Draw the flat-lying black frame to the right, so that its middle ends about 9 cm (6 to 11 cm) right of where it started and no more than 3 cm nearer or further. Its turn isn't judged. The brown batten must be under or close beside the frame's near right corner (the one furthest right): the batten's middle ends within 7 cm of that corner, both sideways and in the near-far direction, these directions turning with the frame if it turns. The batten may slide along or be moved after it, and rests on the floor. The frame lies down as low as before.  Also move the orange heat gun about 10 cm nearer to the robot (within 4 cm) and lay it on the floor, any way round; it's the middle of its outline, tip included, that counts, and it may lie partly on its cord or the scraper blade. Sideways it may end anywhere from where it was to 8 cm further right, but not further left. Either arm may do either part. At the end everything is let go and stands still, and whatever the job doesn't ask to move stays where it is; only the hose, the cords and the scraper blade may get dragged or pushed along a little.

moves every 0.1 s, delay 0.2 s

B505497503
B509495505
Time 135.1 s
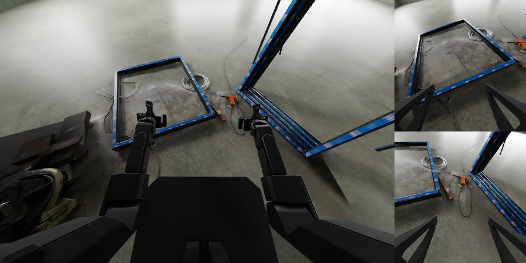C560 R578632351510556582599486498099e583605234 L440628353490554584599515502099e436605236

B513493507
B516491508
B518490509
B518489509
B518489508
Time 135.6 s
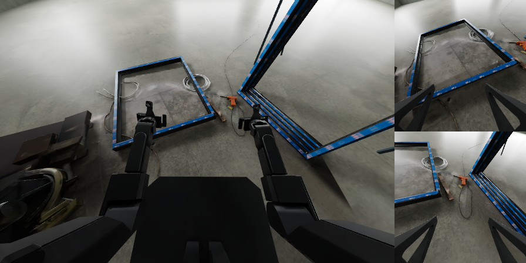C560 R578632351510556582599486498099e583605234 L440628353490554584599515502099e436605236

B518489508
B518489509
B518489509
B518489509
B518490508
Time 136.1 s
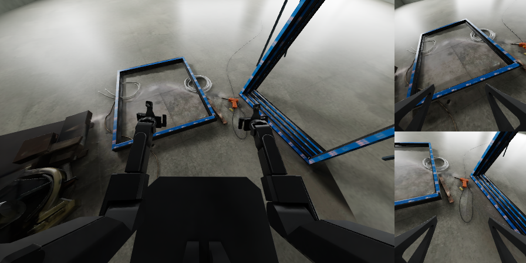C560 R578632351510556582599486498099e583605234 L440628353490554584599515502099e436605236

B518490508
B518490509
B518489509
B518489509
B518489508
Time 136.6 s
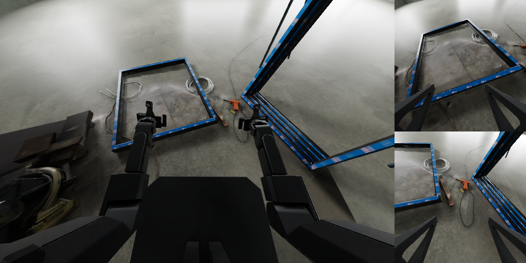C560 R578632351510556582599486498099e583605234 L440628353490554584599515502099e436605236

B518489508
B518489509
B518489509
B518490509
B518490508
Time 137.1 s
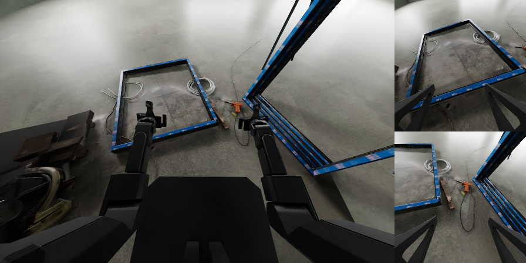C560 R578632351510556582599486498099e583605234 L440628353490554584599515502099e436605236

B518490508
B518489508
B518489509
B518489509
B518489509
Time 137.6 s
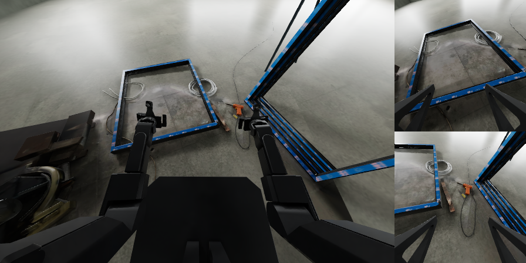C560 R578632351510556582599486498099e583605234 L440628353490554584599515502099e436605236

B518489509
B518489509
B518489509
B518490509
B518490508
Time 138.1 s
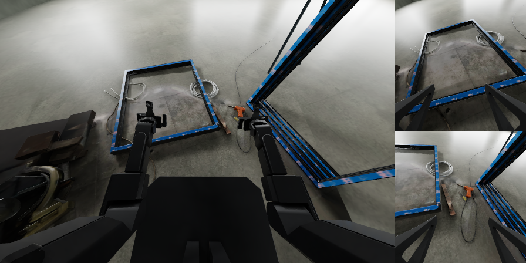C560 R578632351510556582599486498099e583605234 L440628353490554584599515502099e436605236

B517490508
B517489508
B517489509
B518489509
B518489509
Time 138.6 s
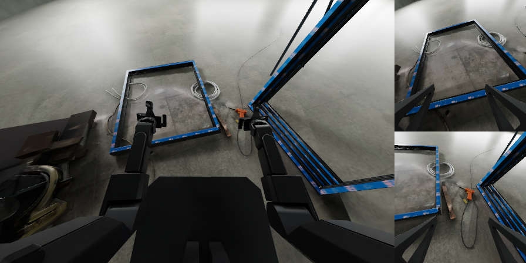C560 R578632351510556582599486498099e583605234 L440628353490554584599515502099e436605236

B518489509
B518489509
B518489508
B518489508
B518490509
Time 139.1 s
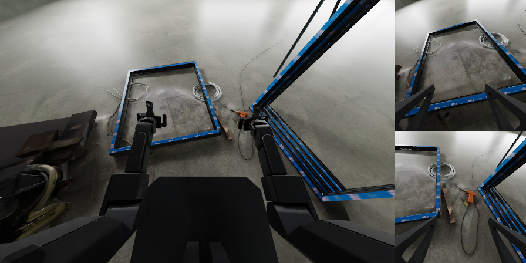C560 R578632351510556582599486498099e583605234 L440628353490554584599515502099e436605236

B518490509
B518490509
B518489509
B518489508
B517489508
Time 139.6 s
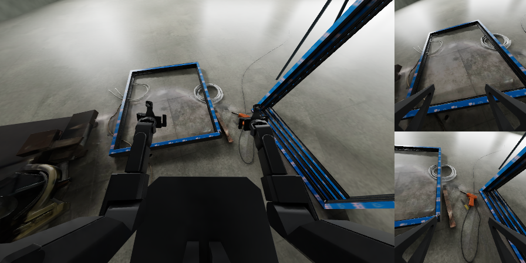C560 R578632351510556582599486498099e583605234 L440628353490554584599515502099e436605236

B517489508
B517489509
B518489509
B518489509
B518489509
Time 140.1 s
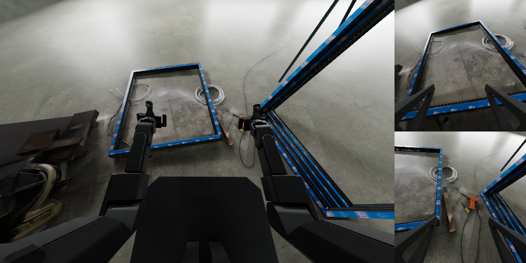C560 R578632351510556582599486498099e583605234 L440628353490554584599515502099e436605236

B518489508
B518489508
B518490508
B518490509
B518490509
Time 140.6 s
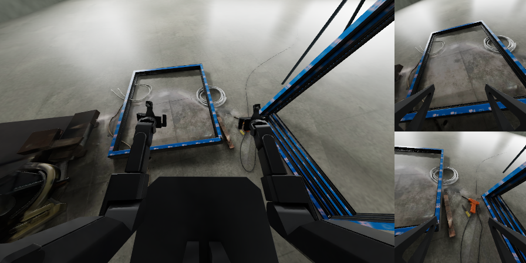C560 R578632351510556582599486498099e583605234 L440628353490554584599515502099e436605236

B517489509
B517489509
B517489508
B518489508
B518489509
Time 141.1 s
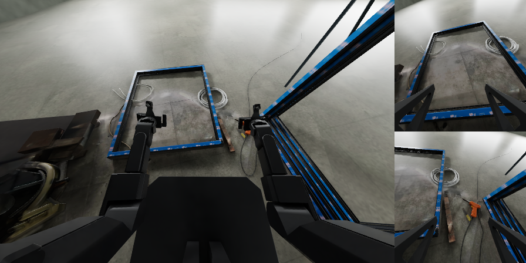C560 R578632351510556582599486498099e583605234 L440628353490554584599515502099e436605236

B518489509
B518489509
B518489508
B518489508
B517489508
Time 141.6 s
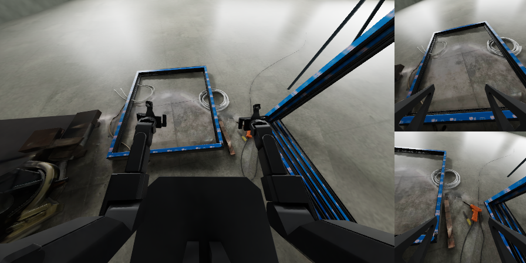C560 R578632351510556582599486498099e583605234 L440628353490554584599515502099e436605236

B517489509
B517489509
B517490509
B518490509
B518490508
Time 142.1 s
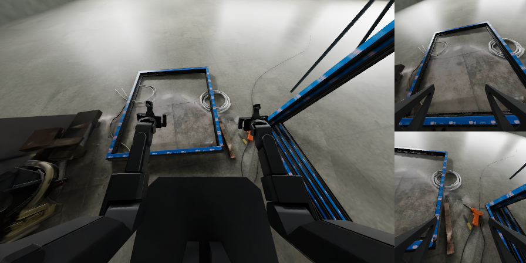C560 R578632351510556582599486498099e583605234 L440628353490554584599515502099e436605236

B518489508
B518489508
B518489509
B518489509
B518489509
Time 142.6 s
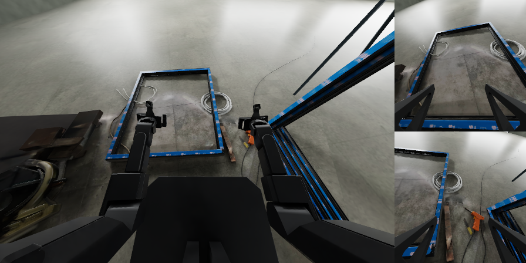C560 R578632351510556582599486498099e583605234 L440628353490554584599515502099e436605236

B517489509
B517489509
B517489508
B517489508
B518489508
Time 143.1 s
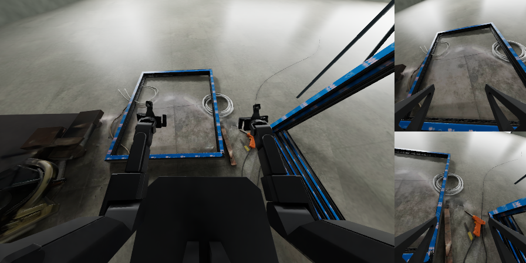C560 R578632351510556582599486498099e583605234 L440628353490554584599515502099e436605236

B518489509
B518489509
B518489509
B518489509
B517489509
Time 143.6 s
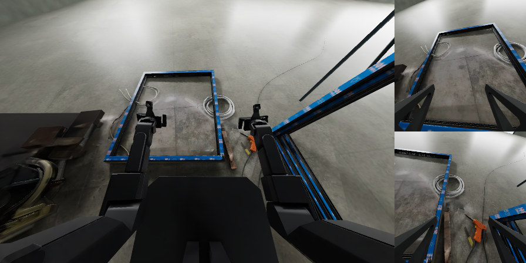C560 R578632351510556582599486498099e583605234 L440628353490554584599515502099e436605236

B513492506
B509494503
B505497501
hold
hold
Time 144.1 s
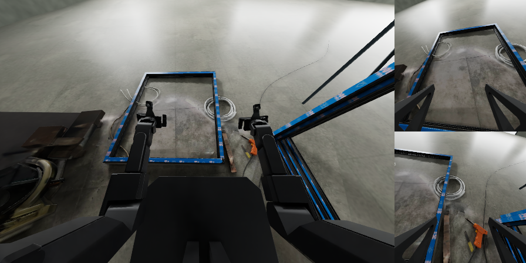C560 R578632351510556582599486498099e583605234 L440628353490554584599515502099e435605236

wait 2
R506512497497502501500 L501511497496506503500
R513524494494504503500 L501521493492512505500
R518534491491505504500 L497527491489514507500
R521537489490506504500 L494532490488513507500
R520534490490506504500 L498532491489514507500
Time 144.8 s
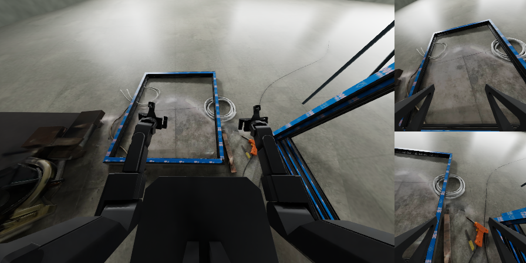C560 R579636350510559580599488497099e583605234 L442631352497558582598518490099e432604236

R521533492490506503500 L499530492489514507500
R522531494491506503495 L497528493489513507500
R523529495492506503495 L497528493489513506500
R525530493492506503500 L497529492489514506495
R526531492491506503500 L495529492489514507495
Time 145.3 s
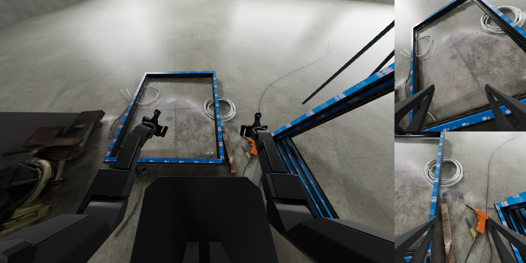C560 R586651345511572569599494490095e583605235 L442645347509572569589525462099e421599239

R525531493491506503500 L494529492489513507500
R524530494491506503500 L495529492489513507500
R524530493491506503500 L494530491488514508500
R524530492491506503500 L493530490488514508500
R525531491491506503494 L492530491489513509500
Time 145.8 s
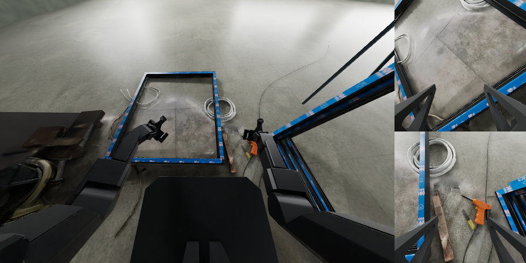C560 R594666341513581557598498482094e585604239 L444657343517584551573524436095e415594248

R524530492491506503494 L492530491489513508500
R524530492491506503495 L493530490489513508495
R524530491491506504500 L491529490489513509495
R524531490491506504500 L494529489488513508500
R525531488490506504500 L495530489488513508500
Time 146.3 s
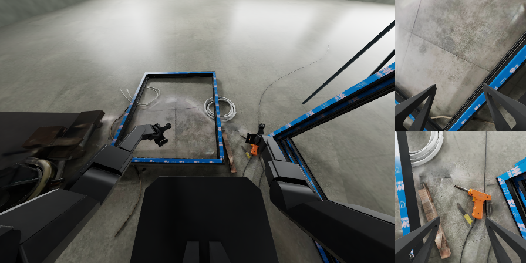C560 R603681337511590543596501473087e588600250 L443671339516594529548518414090e415589263

R523532487490506504500 L499530489488513507500
R523522487490507504500 L503520488488514506500
R515514486491505503500 L501513491492508505500
R508515490496502501500e507493519 L496513498497501503500
R503513492497501500500e503499510 L497512497e504505504
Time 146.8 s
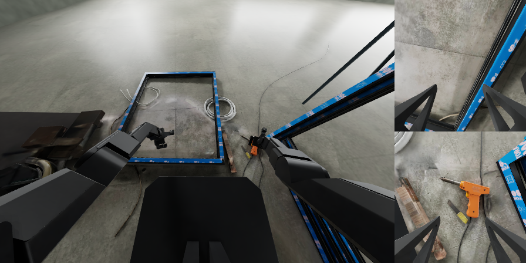C560 R611691335509594532594502466087e593593264 L442681335511599511528508404090e420584276

R507510492495502501495 L501510495496505503500
R508509496497502501495 L503509497497506502500
R510508499 L503510502499503501500
R508508500 L502510501
R510506499497502501500 L502508498497504503500
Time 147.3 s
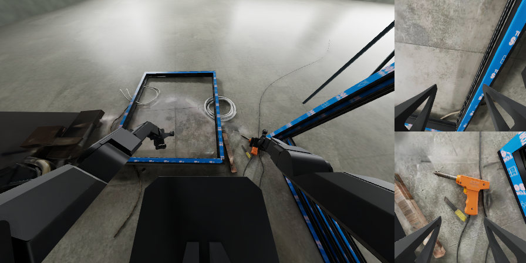C560 R611694332508596528594502465082e595589268 L441682334508599507524505403090e421582279

R509506499497502501500e508495516 L502508498497504502500
R510506502e507496514 L504509503
R510506498497502500500 L504508501498505502500
R508510494 L502510498497504502500
R508510494 L502510500
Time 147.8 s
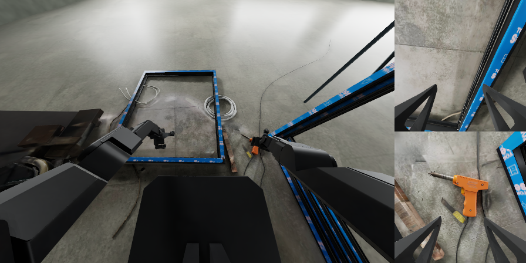C560 R613692332508596525593502463082e596587272 L441681333507600503520502402090e422581280

R508506498 L502508500
R509504497498502501500 L501506498498503502495
R509506497 L502508498498503501495
R511505499 L503507501498504502500
R508506500 L502508501499503502500
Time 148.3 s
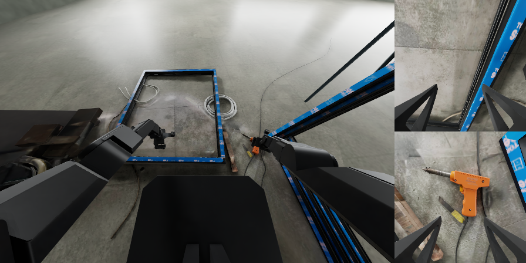C560 R614693330507597523592502462082e597586272 L441681332505600500517499401086e423581281

R508508499498502501500 L503509501499503501500
R508508498497502501500 L502510498498504501500
R511506500 L501509499498505502500
R509506501 L500508502499503502500
R508508499499502500500 L502508503499503501500
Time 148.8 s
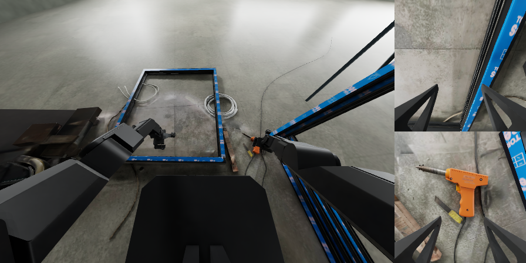C560 R615692330506598520592502461082e598585272 L441680331503600496512496401085e423580282

R508508498498502501500 L504508501498504501500
R509506499498502501500 L503508500498504502500
R509503501 L503507501
R507502501 L503505502
R504501500 L503502502
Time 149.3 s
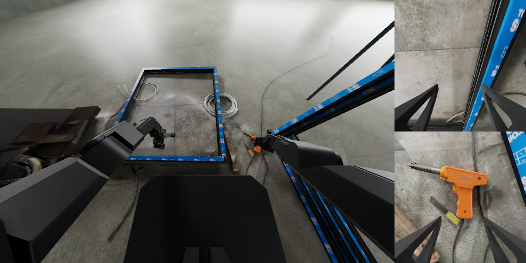C560 R617691329506598518592501460082e599584273 L441679331502600493508493401085e424578284

R504500500 L502501502
R504500500 L502501501
R504499500 L502501501
R504500500 L502501501
R504500500 L502501502
R505500500 L502501502
R504500500 L501501501
R504500500 L501502500
R505500500 L501502499
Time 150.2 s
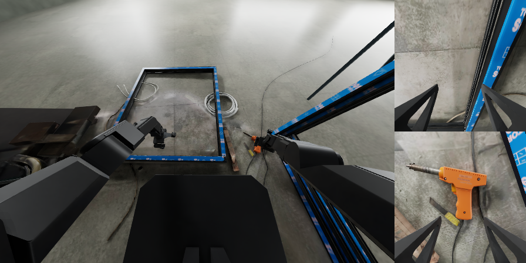C560 R617691329506598518592502460082e599584273 L441678331501600494507494400085e424579284

R504500500 L501502499
R502500501 L501502500
L501502500
R499501501 L501502500
R499502501 L501502500
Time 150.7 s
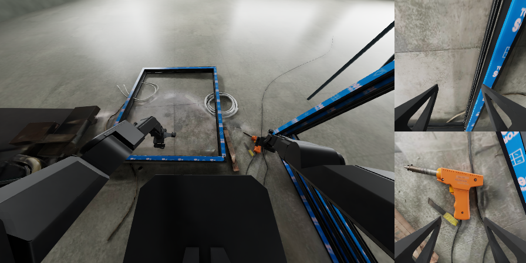C560 R619691329506598518591501459082e600584273 L441678331501600494507494400085e424579284

R499502500 L501502499
R499502500 L502502500
L502503500
L501502500
L502502500
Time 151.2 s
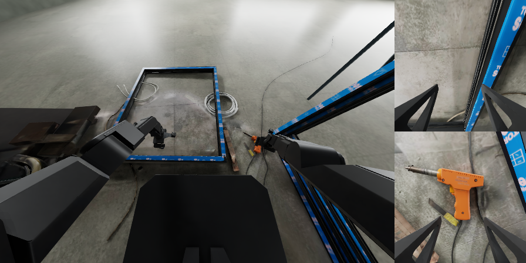C560 R618690329506598518591502459082e600584273 L441678331500600493507493400085e424579284

R500504501 L502502501
R500507501 L502502500
R500510501 L501503500e490512492
R500512499 L505502502502499497500e492513493
R500512499500499500500 L499504500
R500511499 L494504498
R501512499 L498503499e493513493
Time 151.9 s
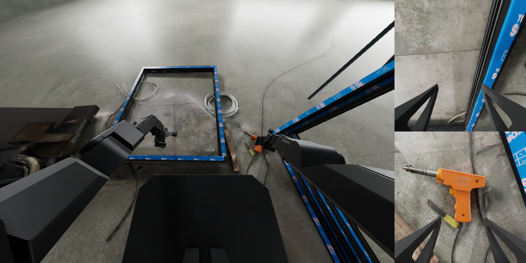C560 R618690330506598518591502459082e600584273 L443676331500600493506493400085e423579283

R502511499 L501502501
R501512499 L500503501
R502511500500499499494 L498504500
R502512500500499499494 L498504499
R502511500 L498503499
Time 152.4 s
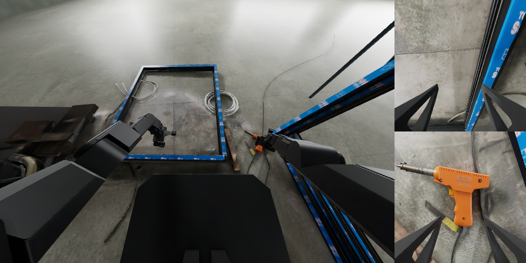C560 R618690330506598518591502460080e600584273 L443672331500600493506493400085e420579281

R501511500 L499503500
R501512500 L498503500
R501512500 L498503499
R501511500499499500500 L498503500
R501509500 L498504500
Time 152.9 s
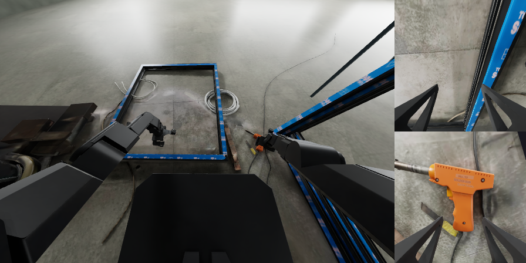C560 R618690330506598518591502459075e600584273 L443668331500600493506493400085e418580279

R502509501 L498504500
R501508502 L498503499
R501508503507499495500 L497502500
R501508503514499491500 L498502500
R495509498511499494460 L497501499
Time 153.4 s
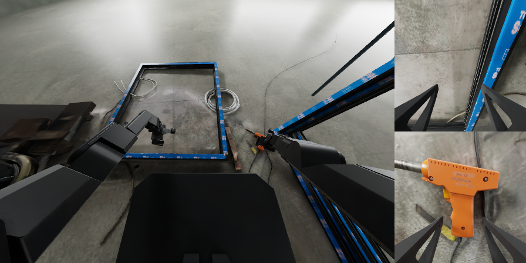C560 R620689331507598518592501460075e600584272 L443666331500600493506493400085e417580278

R481513492502499501460 L497500499
R485507500501500502460 L498500499
R492504500501501502460 L498501499
R492504501501501502460 L498501499
R492504501501501502460 L497501499
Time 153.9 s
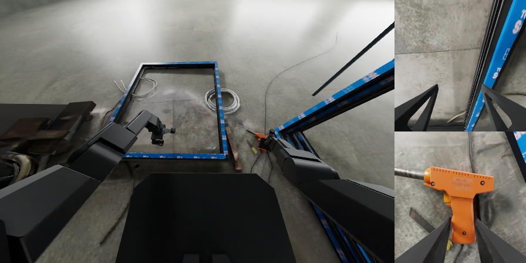C560 R621690330514595528592498462044e598591262 L443665331500600494506494400085e417580278

R492504499 L497501498
R492504499 L497501499
R493503502 L497501499
R492505500 L497501499
R493505499 L497501499
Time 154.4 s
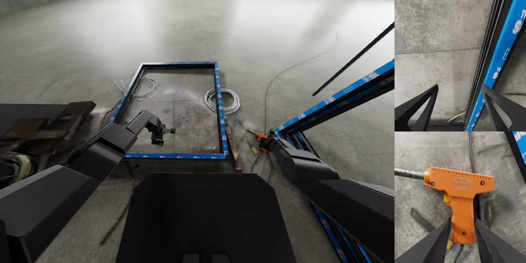C560 R621690331514595528592498462044e598591262 L443665331500600494506494400085e417580278

R492506498 L497501499
R493506498 L497501499
R492506498
R493506498
R492505499
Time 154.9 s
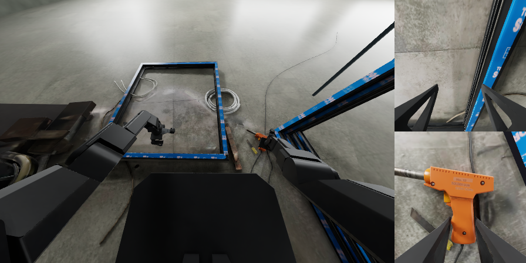C560 R621690330514595529592498462044e598591262 L442665331500600494507494400085e416580277

R493505499
R492505499
R493505499
R493505499
R492496499
R492487499
R494485488504500500490
R493490476504500501490
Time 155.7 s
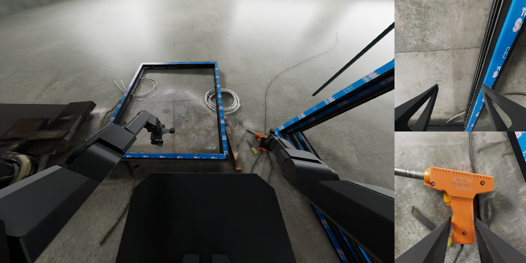C560 R621688330513596526592498461044e598592259 L442665331501600494507494400085e416580277

R493494470503500501490
R494498468
R493498472503501501490
R494499473503501501490
R493502475502501502490
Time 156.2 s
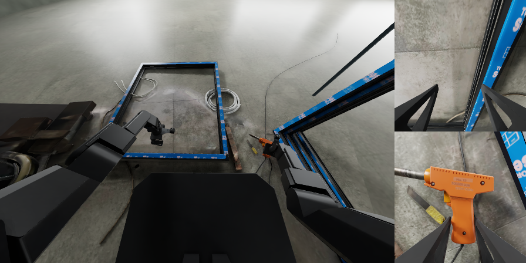C560 R622684316514595527592497462044e598599239 L442665331501600494507494400085e416580277

R493508481
R493512488
R493513491
R493515489
R493515488
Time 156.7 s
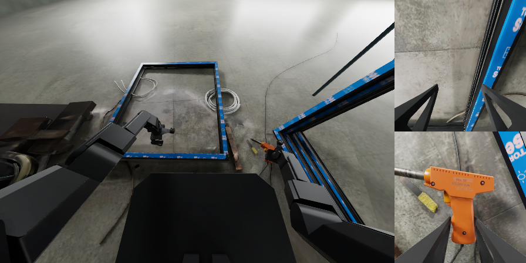C560 R623684308515595529593497462044e597600229 L442665331501600494507494400085e416580277

R492513489
R492513492
R492514493
R492515493
R492512496
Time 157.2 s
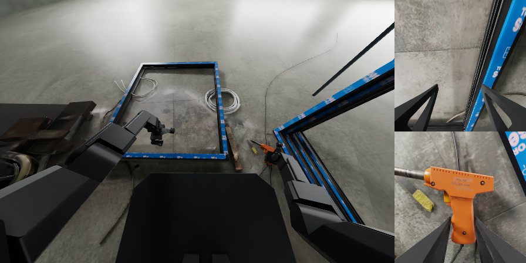C560 R623688306515594529592497462044e597600229 L442665331501600494507494400085e416580277

R491509498
R491508498
R492508498
R491508498
R492508498
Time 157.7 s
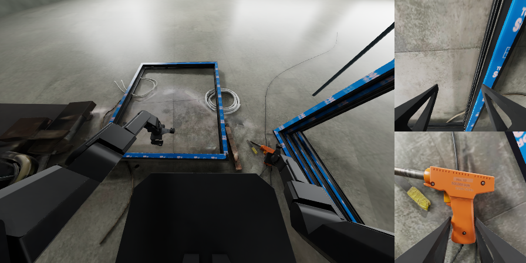C560 R623689305515595529592498462044e597600229 L442665331501600494507494400085e416580277

R492508498
R492507498
R492507498
R492507498
R492507498
R492507498
R492508497
R492507498
R492507497500501502526
R492507497500501502526
R492507497500501502524
R492506499500501502506
R491506499
R492505499
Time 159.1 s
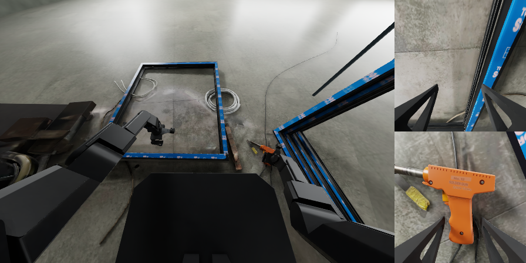C560 R623690305514595529592498462068e597600229 L442665331501600494507494400085e416580277

R492505500
R491481501
R489457501
R479456510503496502500
R469474511501492504500
R465488510499492505500
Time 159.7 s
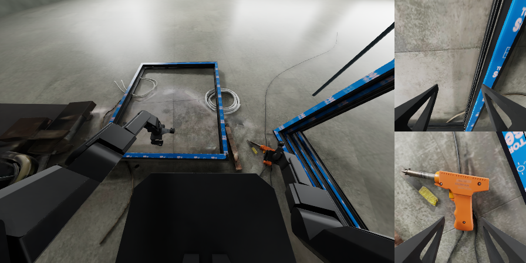C560 R621680305513596526592498462068e597600226 L442665331501600494507494400085e416580277

R459497510498491505500
R456503512497490506500
R453505514497490507500
R466502514499493505500
R467504511498493505500
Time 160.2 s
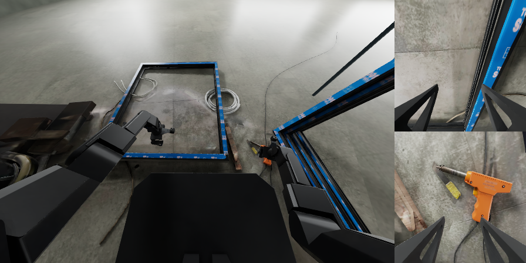C560 R608675309503597523597503475068e595601225 L442665331501600494507494400085e416580277

R463508508496492505500
R455507513496490506500
R463505511497493506500
R466505509497494505500
R464507508496492505500
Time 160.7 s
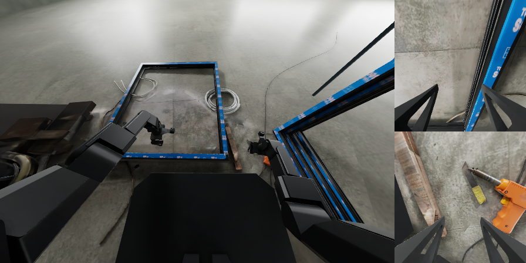C560 R593675316493598518599509489068e592602233 L442665331501600494507494400085e416580277

R456507511496490506500
R463505510497493506500
R470505507497494505496
R475506504497495504500
R473505504498495504500
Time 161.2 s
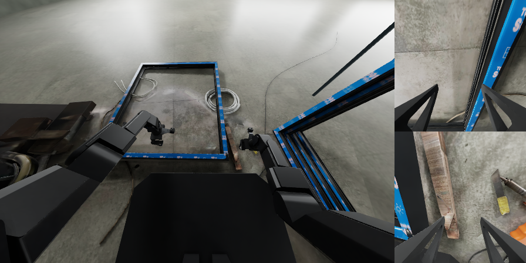C560 R580676321485598511599515501068e589602241 L442665331501600494507494400085e416580277

R473504505498496504500
R477504503498497504500
R481504503499497503500
R483503502499497503500
R482504501498497503500
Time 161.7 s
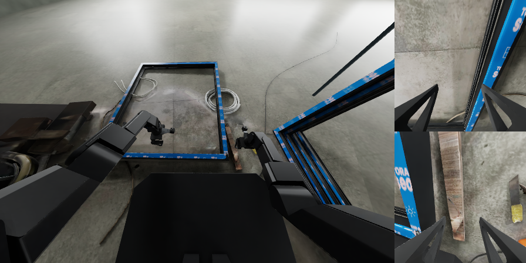C560 R573677323481598507598519507065e587602246 L442665331501600494507494400085e416580277

R482503502499498503500
R481503503499498503500
R484503501499498502500
R486503501
R488502500
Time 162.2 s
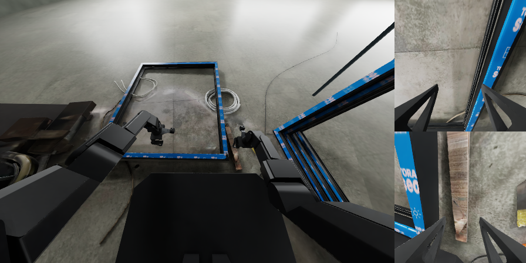C560 R570677324479598505597520509065e586601248 L442665331501600494507494400085e416580277

R490502499
R490502499
R490502500
R490502500
R490502500
R490502500
R490502500
R491502500
R495502500
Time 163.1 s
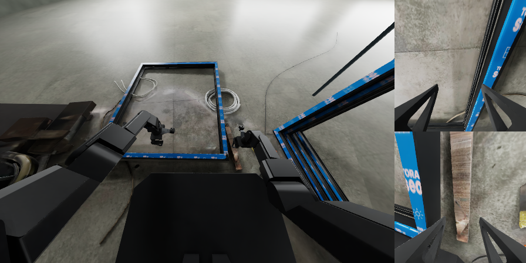C560 R569677324479598504597521510065e586601249 L442665331501600494507494400085e416580277

R498502500
hold
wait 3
R500513500
R499522499
R501522496
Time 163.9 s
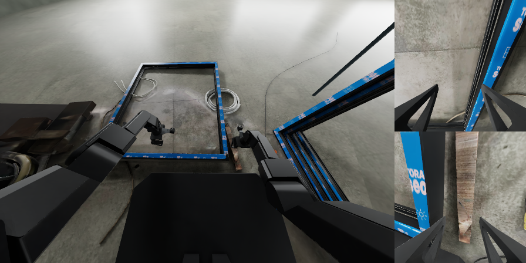C560 R567678324478597505597522510065e585602249 L442665331501600494507494400085e416580277

R501520494
R502518496499499500500
R501516497
R503513497
R502511497
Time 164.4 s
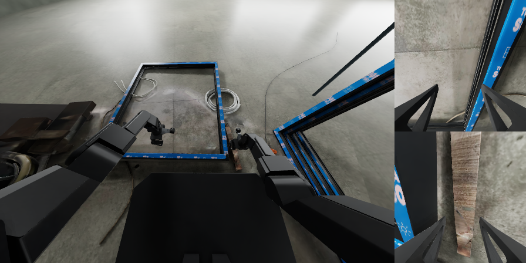C560 R566686324476597505597523511065e584600254 L442665331501600494507494400085e416580277

R502511497
R501508498
R501504498499499499460
R501502499500498499460
R501502500500499499460
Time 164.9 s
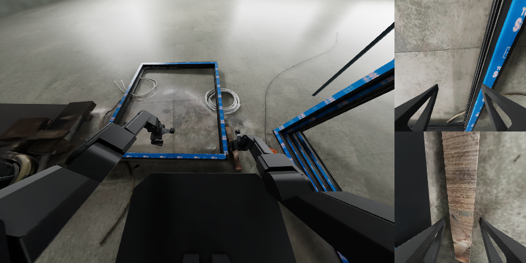C560 R567690324476597504597523510057e584599257 L442665331501600494507494400085e416580277

R501502500500499499460
R501502500500499499460
R501502500500499499460
R501498500
R501495500
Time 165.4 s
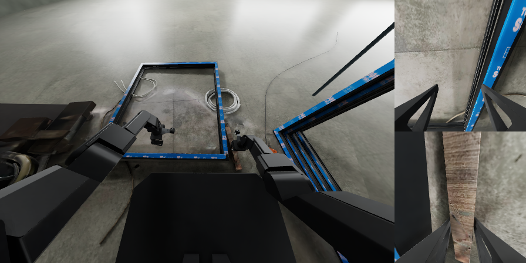C560 R566690324476597504597523511041e584599257 L442665331501600494507494400085e416580277

R501496500
R501498501
R502502497
R502503496
R502503495
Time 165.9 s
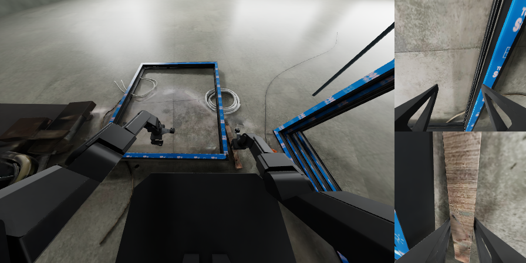C560 R566688325477597504597522512041e584599257 L442665331501600494507494400085e416580277

R502503495
R502503496
R502503496
R502503496
R502503496
R502503496
R501502496
R502502498
hold
R502501501
R502501501
R502500501
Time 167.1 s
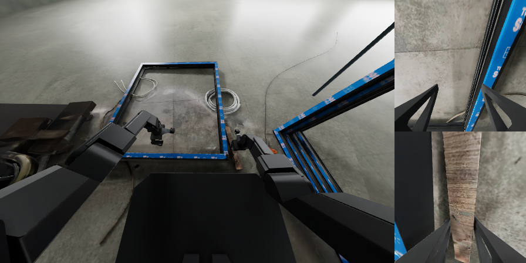C560 R566688324477597503597522512041e584600256 L442665331501600494507494400085e416580277

R502500501
R502501501
R502501501
R502501500
R502501500
R502501501 B495499498
R502501501 B490500496
R502501501 B485500495
R502501500 B481501494
R502501500 B480501493
R502501501 B480502493
R502501500 B480502493
R502501500 B480502493
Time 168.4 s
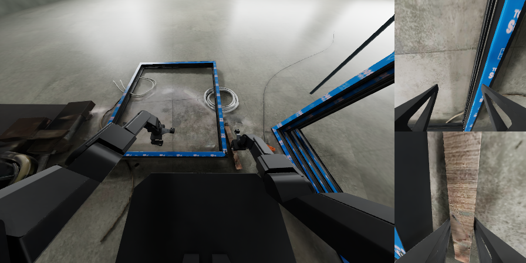C560 R566688324477597503597522513041e584600256 L442665331501600494507494400085e416580277

R502501501 B480501494
R502501500 B480501494
R502501500 B480501493
R502501500 B480502493
R502501500 B480502493
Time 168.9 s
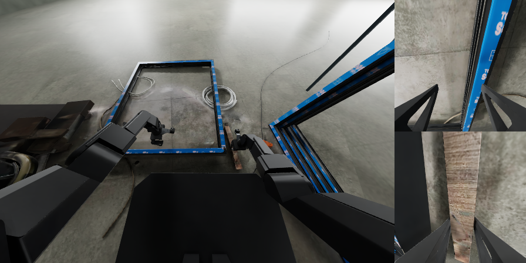C560 R566688324477597504597522513041e584600256 L442665331501600494507494400085e416580277

R502501500 B480502493
R502502500 B480501493
R502502499 B480501493
R502502499 B480501493
R502502499 B480501494
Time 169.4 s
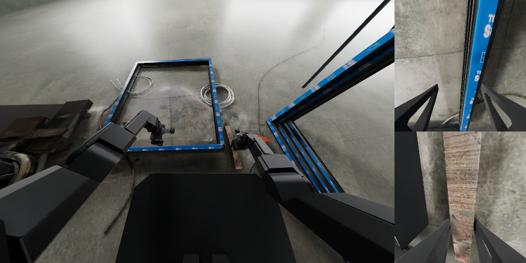C560 R566688324477597504597522512041e584600256 L442665331501600494507494400085e416580277

R501502499 B480502494
R502502499 B480502493
R501502500 B480502493
R501502500 B480502493
R501502500 B480501493
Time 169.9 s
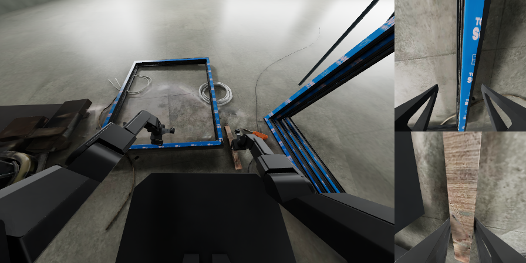C560 R566688324477597504597522512041e584600256 L442665331501600494507494400085e416580277

R502502500 B480501494
R501502500 B480501494
R501502500 B480501493
R501502500 B480501493
R501502500 B485501495
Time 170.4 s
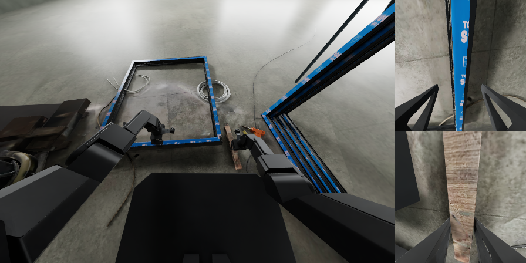C560 R566688324477597504597522512041e584600256 L442665331501600494507494400085e416580277

R501502500 B489500497
R501502499 B494500499
R501502500
R500502500
hold
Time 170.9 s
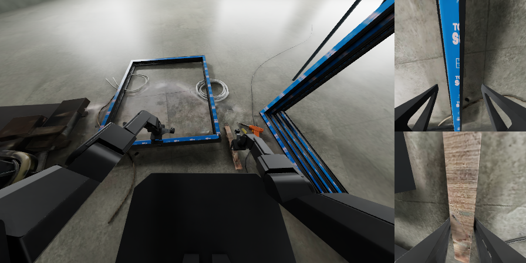C560 R566688324477597504597522512041e584600256 L442665331501600494507494400085e416580277

hold
R502504502500502496490
R503506503501503491490
R497506503501502491490
R488505504501501492490
R488506504501501491490
R489508504501502491490
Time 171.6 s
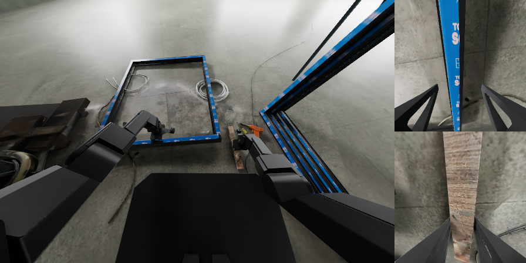C560 R571689325490599505599510507041e583600256 L442665331501600494507494400085e416580277

R500500500500500500490 B500500500
R500500500500500500490
R510496501502503496490
R505496500
Re501501495
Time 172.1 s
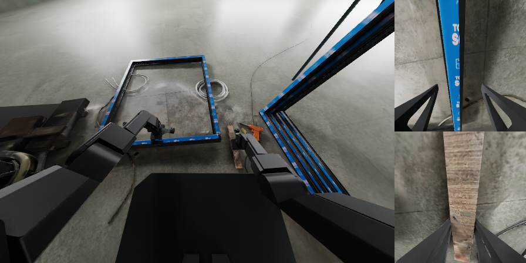C560 R571689326498600506600502504040e580601256 L442665331501600494507494400085e416580277

hold
hold
hold
R501500501501500500526
R502501500501500500526
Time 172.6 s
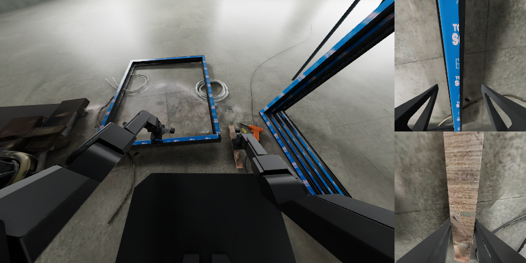C560 R571688326499600506600501504040e580601255 L442665331501600494507494400085e416580277

R502502499500500500523
R503504497499500500506
R503504496
R503504496
R504504496
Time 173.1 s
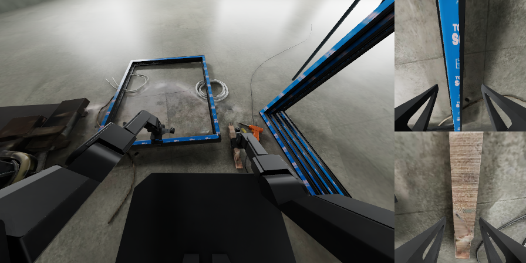C560 R570687327498600508600501504064e580601254 L442665331501600494507494400085e416580277

R503482496
R504460496
R499446507504499499508
R495443515505500500508
R484461526510500500507
R477482529513500501500
R471496522508499501500
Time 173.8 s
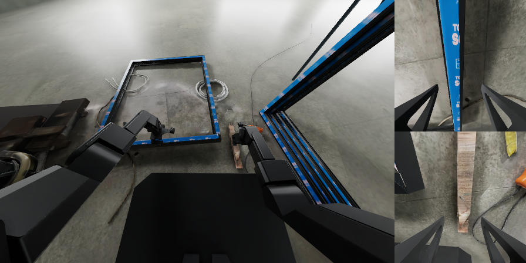C560 R570668327499600507600500504071e581603248 L442665331501600494507494400085e416580277

R461500524507498502500
R459500530508497502500
R462501530508498501500
R464502528508498501505
R462504526507498501505
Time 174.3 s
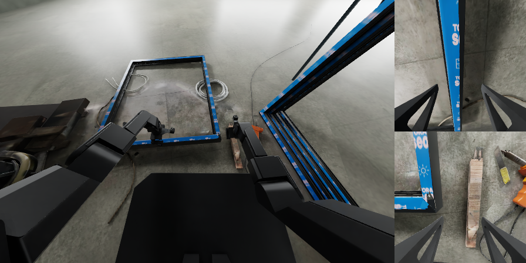C560 R559665339499597525600500504073e576603252 L442665331501600494507494400085e416580277

R464504524506498500500
R472502517503498501500
R476502514502498501500
R480502514503499500500
R478501514503498500500
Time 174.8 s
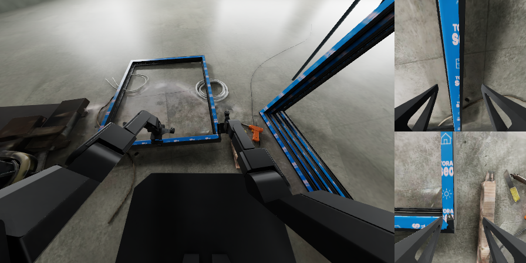C560 R548665350497593536600501506077e568602259 L442665331501600494507494400085e416580277

R476500513503498501500e493496515
R481500510
R485501509501497500500
R489500509502499499500
R486500508502499500500
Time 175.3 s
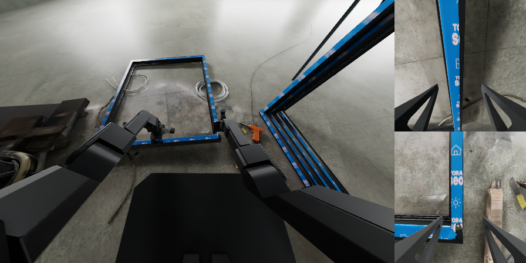C560 R542666354497592540600501506077e566600263 L442665331501600494507494400085e416580277

R483499508
R482499508501498500500
R485498508
R488498505e498498508
R490499504
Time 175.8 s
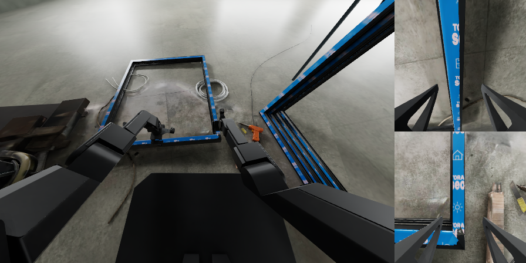C560 R540666356497591542600500506077e565599265 L442665331501600494507494400085e416580277

R493499504
R496498505
R496498505
R496498505
R496498505
R496499505
R498499504
R499501502
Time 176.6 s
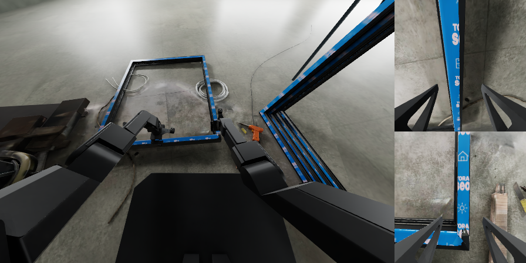C560 R538666357497590543600500507077e565599267 L442665331501600494507494400085e416580277

R498502500
R498502500
R498501500
R499501500
R498501501
R498501501
R498501500
R498501500
R498501501
R498513501 L500515502501500501500
R499523501 L500526503502500501500
R498527498 L497530498500501503500
R494518496 L502519499
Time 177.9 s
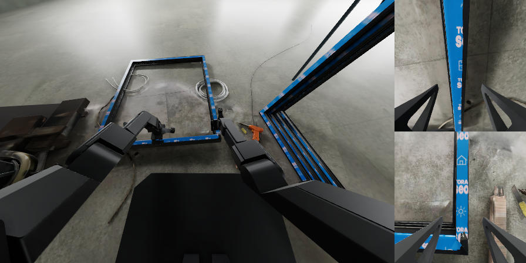C560 R539668359498589545600499507077e564598268 L442668332502600497507497400085e417580277

R490514497498499502493 L504514501500501501495
R490513500500499502493 L501514505502500501495
R492513499 L500515502
R492511499 L501513500
R491510498 L502511502
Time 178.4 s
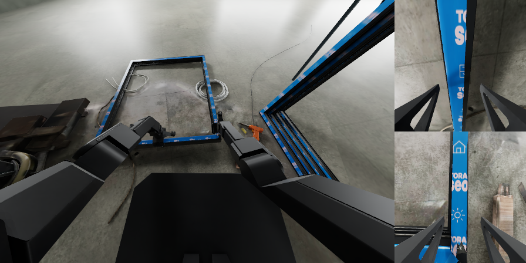C560 R540675358498590544600498508070e564595273 L441676332501600499507499400080e420580281

R491509499 L501509504501500502500
R492508499 L501509502
R492508499 L501510500
R492508499e497494511 L501509500
R491505499499500502460 L502505502500501501460
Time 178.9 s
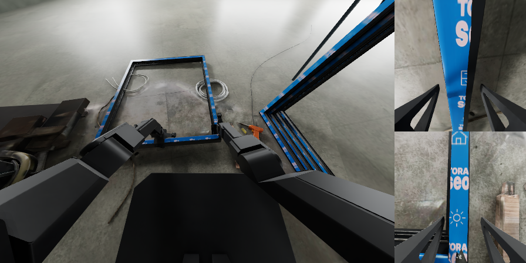C560 R540679358499590544600498508070e563593276 L441681333500600500508500400080e424580283

R495502500499498499460 L502502504501501501460
R497502500500499500460 L501501503500501501460
R497501501500500500465 L501501502500501501460
R497501500500500500470 L501501501499501501460
R496501500500499500470 L502501501500501501460
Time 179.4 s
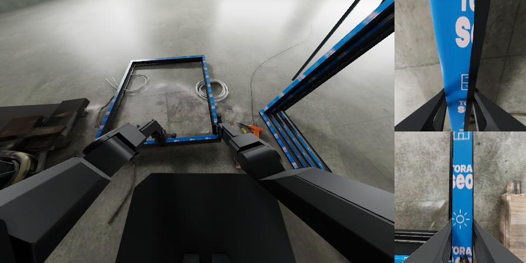C560 R539680358497590543600500507031e562592278 L441682333500600501508501400041e426580284

R496501500500499500470 L502501501500501501460
R496501500 L502501501
R497501500
R497501500
R497501500 L502501501
R497502500 L502501501
R497502500 L502501501
R497501500 L502501500
R497501500 L502501500
R497501501
R497501500
R497501500
R497501501
R497501500
R498498501 L500498501
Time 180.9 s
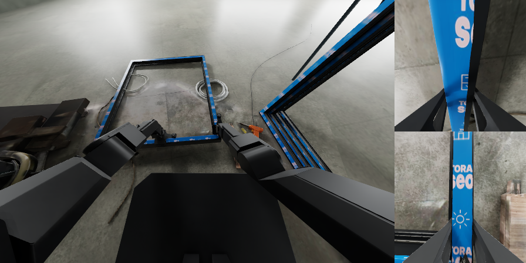C560 R538680358497590543600500507031e562592278 L441682333499600500508500400041e426580284

R497494502 L500495502
R498489504 L502488504
R499482507 L506484506
R503482509503500501490 L512486506501500497490
R508484510504500501490 L517489506502500497490
R513488510504500500490 L519493506503499497490
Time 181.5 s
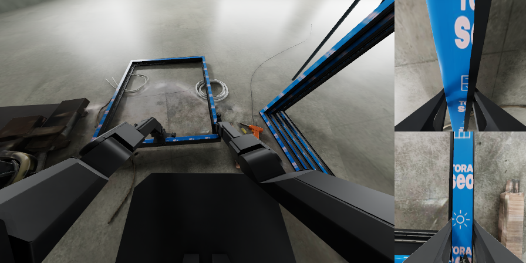C560 R538678357497592540600500507031e563593276 L440678332496600498507498400041e424580283

R516490510504500500490 L521495506503499496490
R518490510504500500490 L522496506502500496490
R520490511504500501490 L524497507502500496490
R521491510503500501490 L526497507503500497490
R522491510503500500490 L526496506503500497490
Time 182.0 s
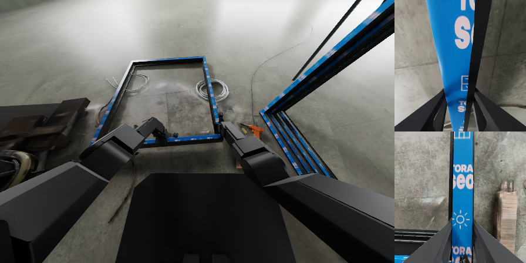C560 R542677357497592540600500508031e566595273 L444677331496600497507498400041e423581281

R521491509504500500490 L525496505502500497490
R521491509504500500490 L525496506502500497490
R522492508503501500490 L526497507503500497490
R522492508503501500490 L526496507503500497490
R522492508503501501490 L526496506502500497490
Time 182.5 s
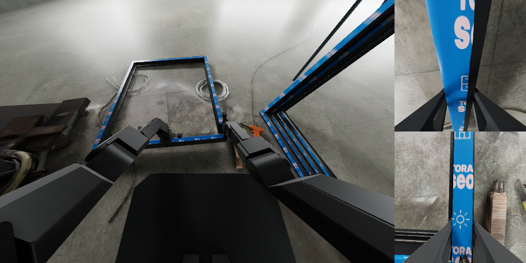C560 R548676357496591541600500510031e571595273 L451677330496600497508498400041e426584280

R523492508503501501490 L527496506502500496490
R524493507 L527496506502500496490
R524493506 L526496506503500497490
R524493506 L526496506503501497490
R524493506 L527495506502501496490
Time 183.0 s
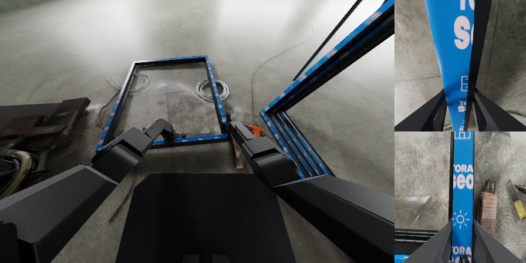C560 R554676357496591541599500511031e575594272 L457677330496600497509498400041e429586279

R525493506 L527495507502500496490
R526493506 L528495507502500497490
R524496505 L526497506502500497490
R521498504502502501490 L524499505502500496490
R516499503 L518498506502500496490
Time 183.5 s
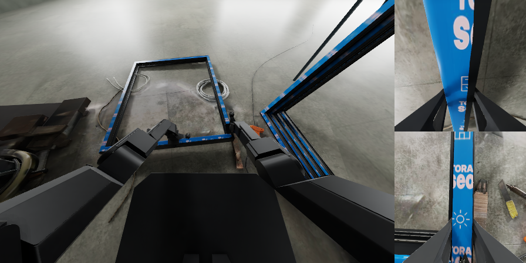C560 R560676357496591541599500511031e578594271 L463678329495600497509498400041e433587279

R513500503 L515499506502500497490
R511502503 L513501506502500497490
R511503502 L513502505502500497490
R510504501 L511502505502501497490
R508505500 L510503504502501497490
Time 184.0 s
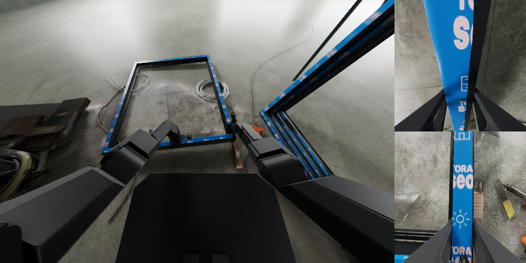C560 R562677357495590543599500512031e579594271 L466679329496600498510498401041e434588278

R507505500 L509503504
R506504500500502500540 L509501505501501498540
R506503500500502500540 L508499505501501499540
R505502500499502500540 L508499505501500499540
R504501501500501501520 L505500503501500499519
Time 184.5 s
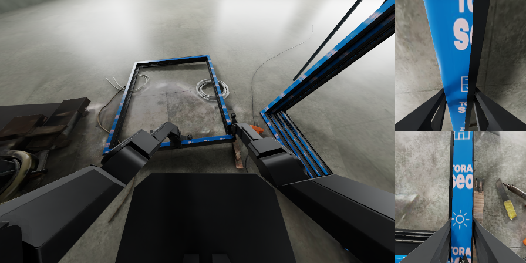C560 R563678357495590543599500512045e579593272 L467681329498600499509499400055e435588279

R504500502500501501505 L502501502500499499505
R505500502 L502501502
R505500502 L502501502
R505500502 L502501502
R505500502 L502501502
R505500502 L502501502
R504500502 L502501502
R504500501 L502500502
R504500501
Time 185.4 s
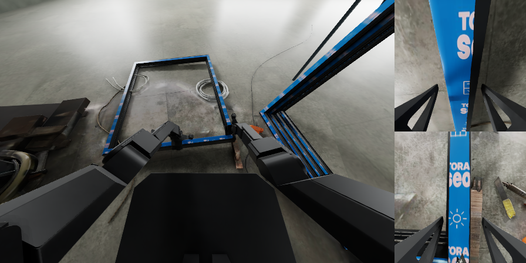C560 R563679357495590543599500511074e579593272 L468680329499600499509499400084e436588279

R504500501
R504500501
R504500501
R504500501
R504500501
R503500501
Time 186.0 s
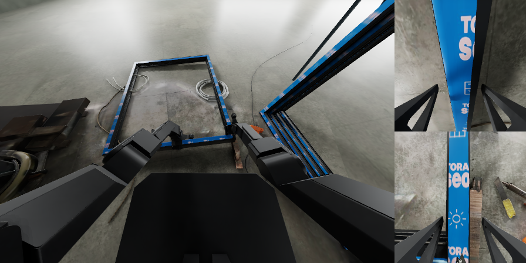C560 R563679357495590543599500511074e579593272 L469680330499600500509500400084e436588280

R503500501
R502500501
hold
hold
hold
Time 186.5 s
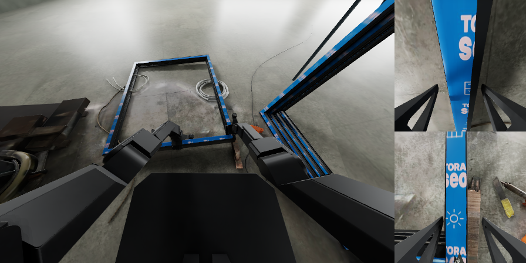C560 R564679357495590543599500510074e581594271 L469680330499600499509500400084e435589278

R500477500500500500506 L500478500
R500454500500500500506 L500454500
R498437505506499500509 L505438508505501496500
R496440501504499501506 L497437508506501498500
R494463500503499501500 L497462507505500499500
R496487500504499500500 L499487504504500498500
R498506493 L496499499
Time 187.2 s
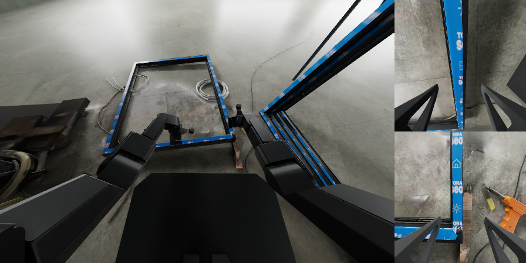C560 R565655359496591542600500510084e585596264 L470658330498600498508498400084e431591272

R499511490 L494502497
R499510491 L494502497
R499510491 L494502497
R499509492 L494503497
R499510491 L494503497
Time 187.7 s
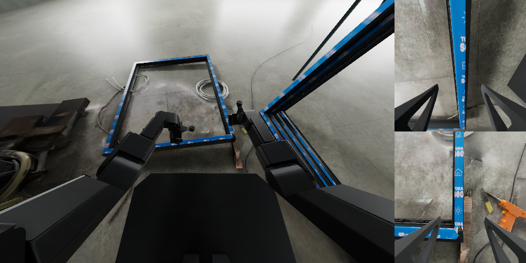C560 R564652360495589545599501510084e586596263 L471656331500600500508500400084e431592271

R499509491 L493503497
R499510491 L494502497
R499509491 L494502497
R499510491 L494502497
R499509492 L494503497
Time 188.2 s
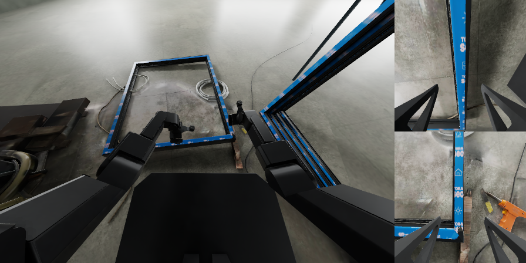C560 R564652360495589545599501510084e586596263 L471656331500600500508500400084e431592271

R499509491 L494503497
R499510491 L494502497
R499509492 L494502497
R499509491 L494502497
R499509491 L494503497
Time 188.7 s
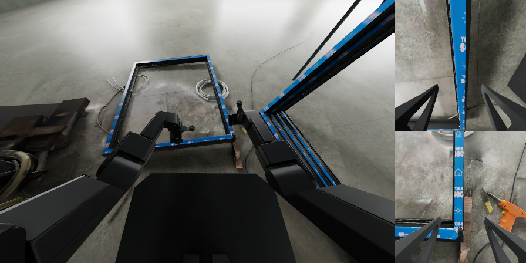C560 R564652360495589545599501510084e586596263 L471656331500600500508500400084e431592271

R499509492 L494503497
R499509492 L494502497
R499510491 L494502497
R499509491 L494503497
R499510491 L494503497
R499509491 L494502497
R499510491 L494502497
done
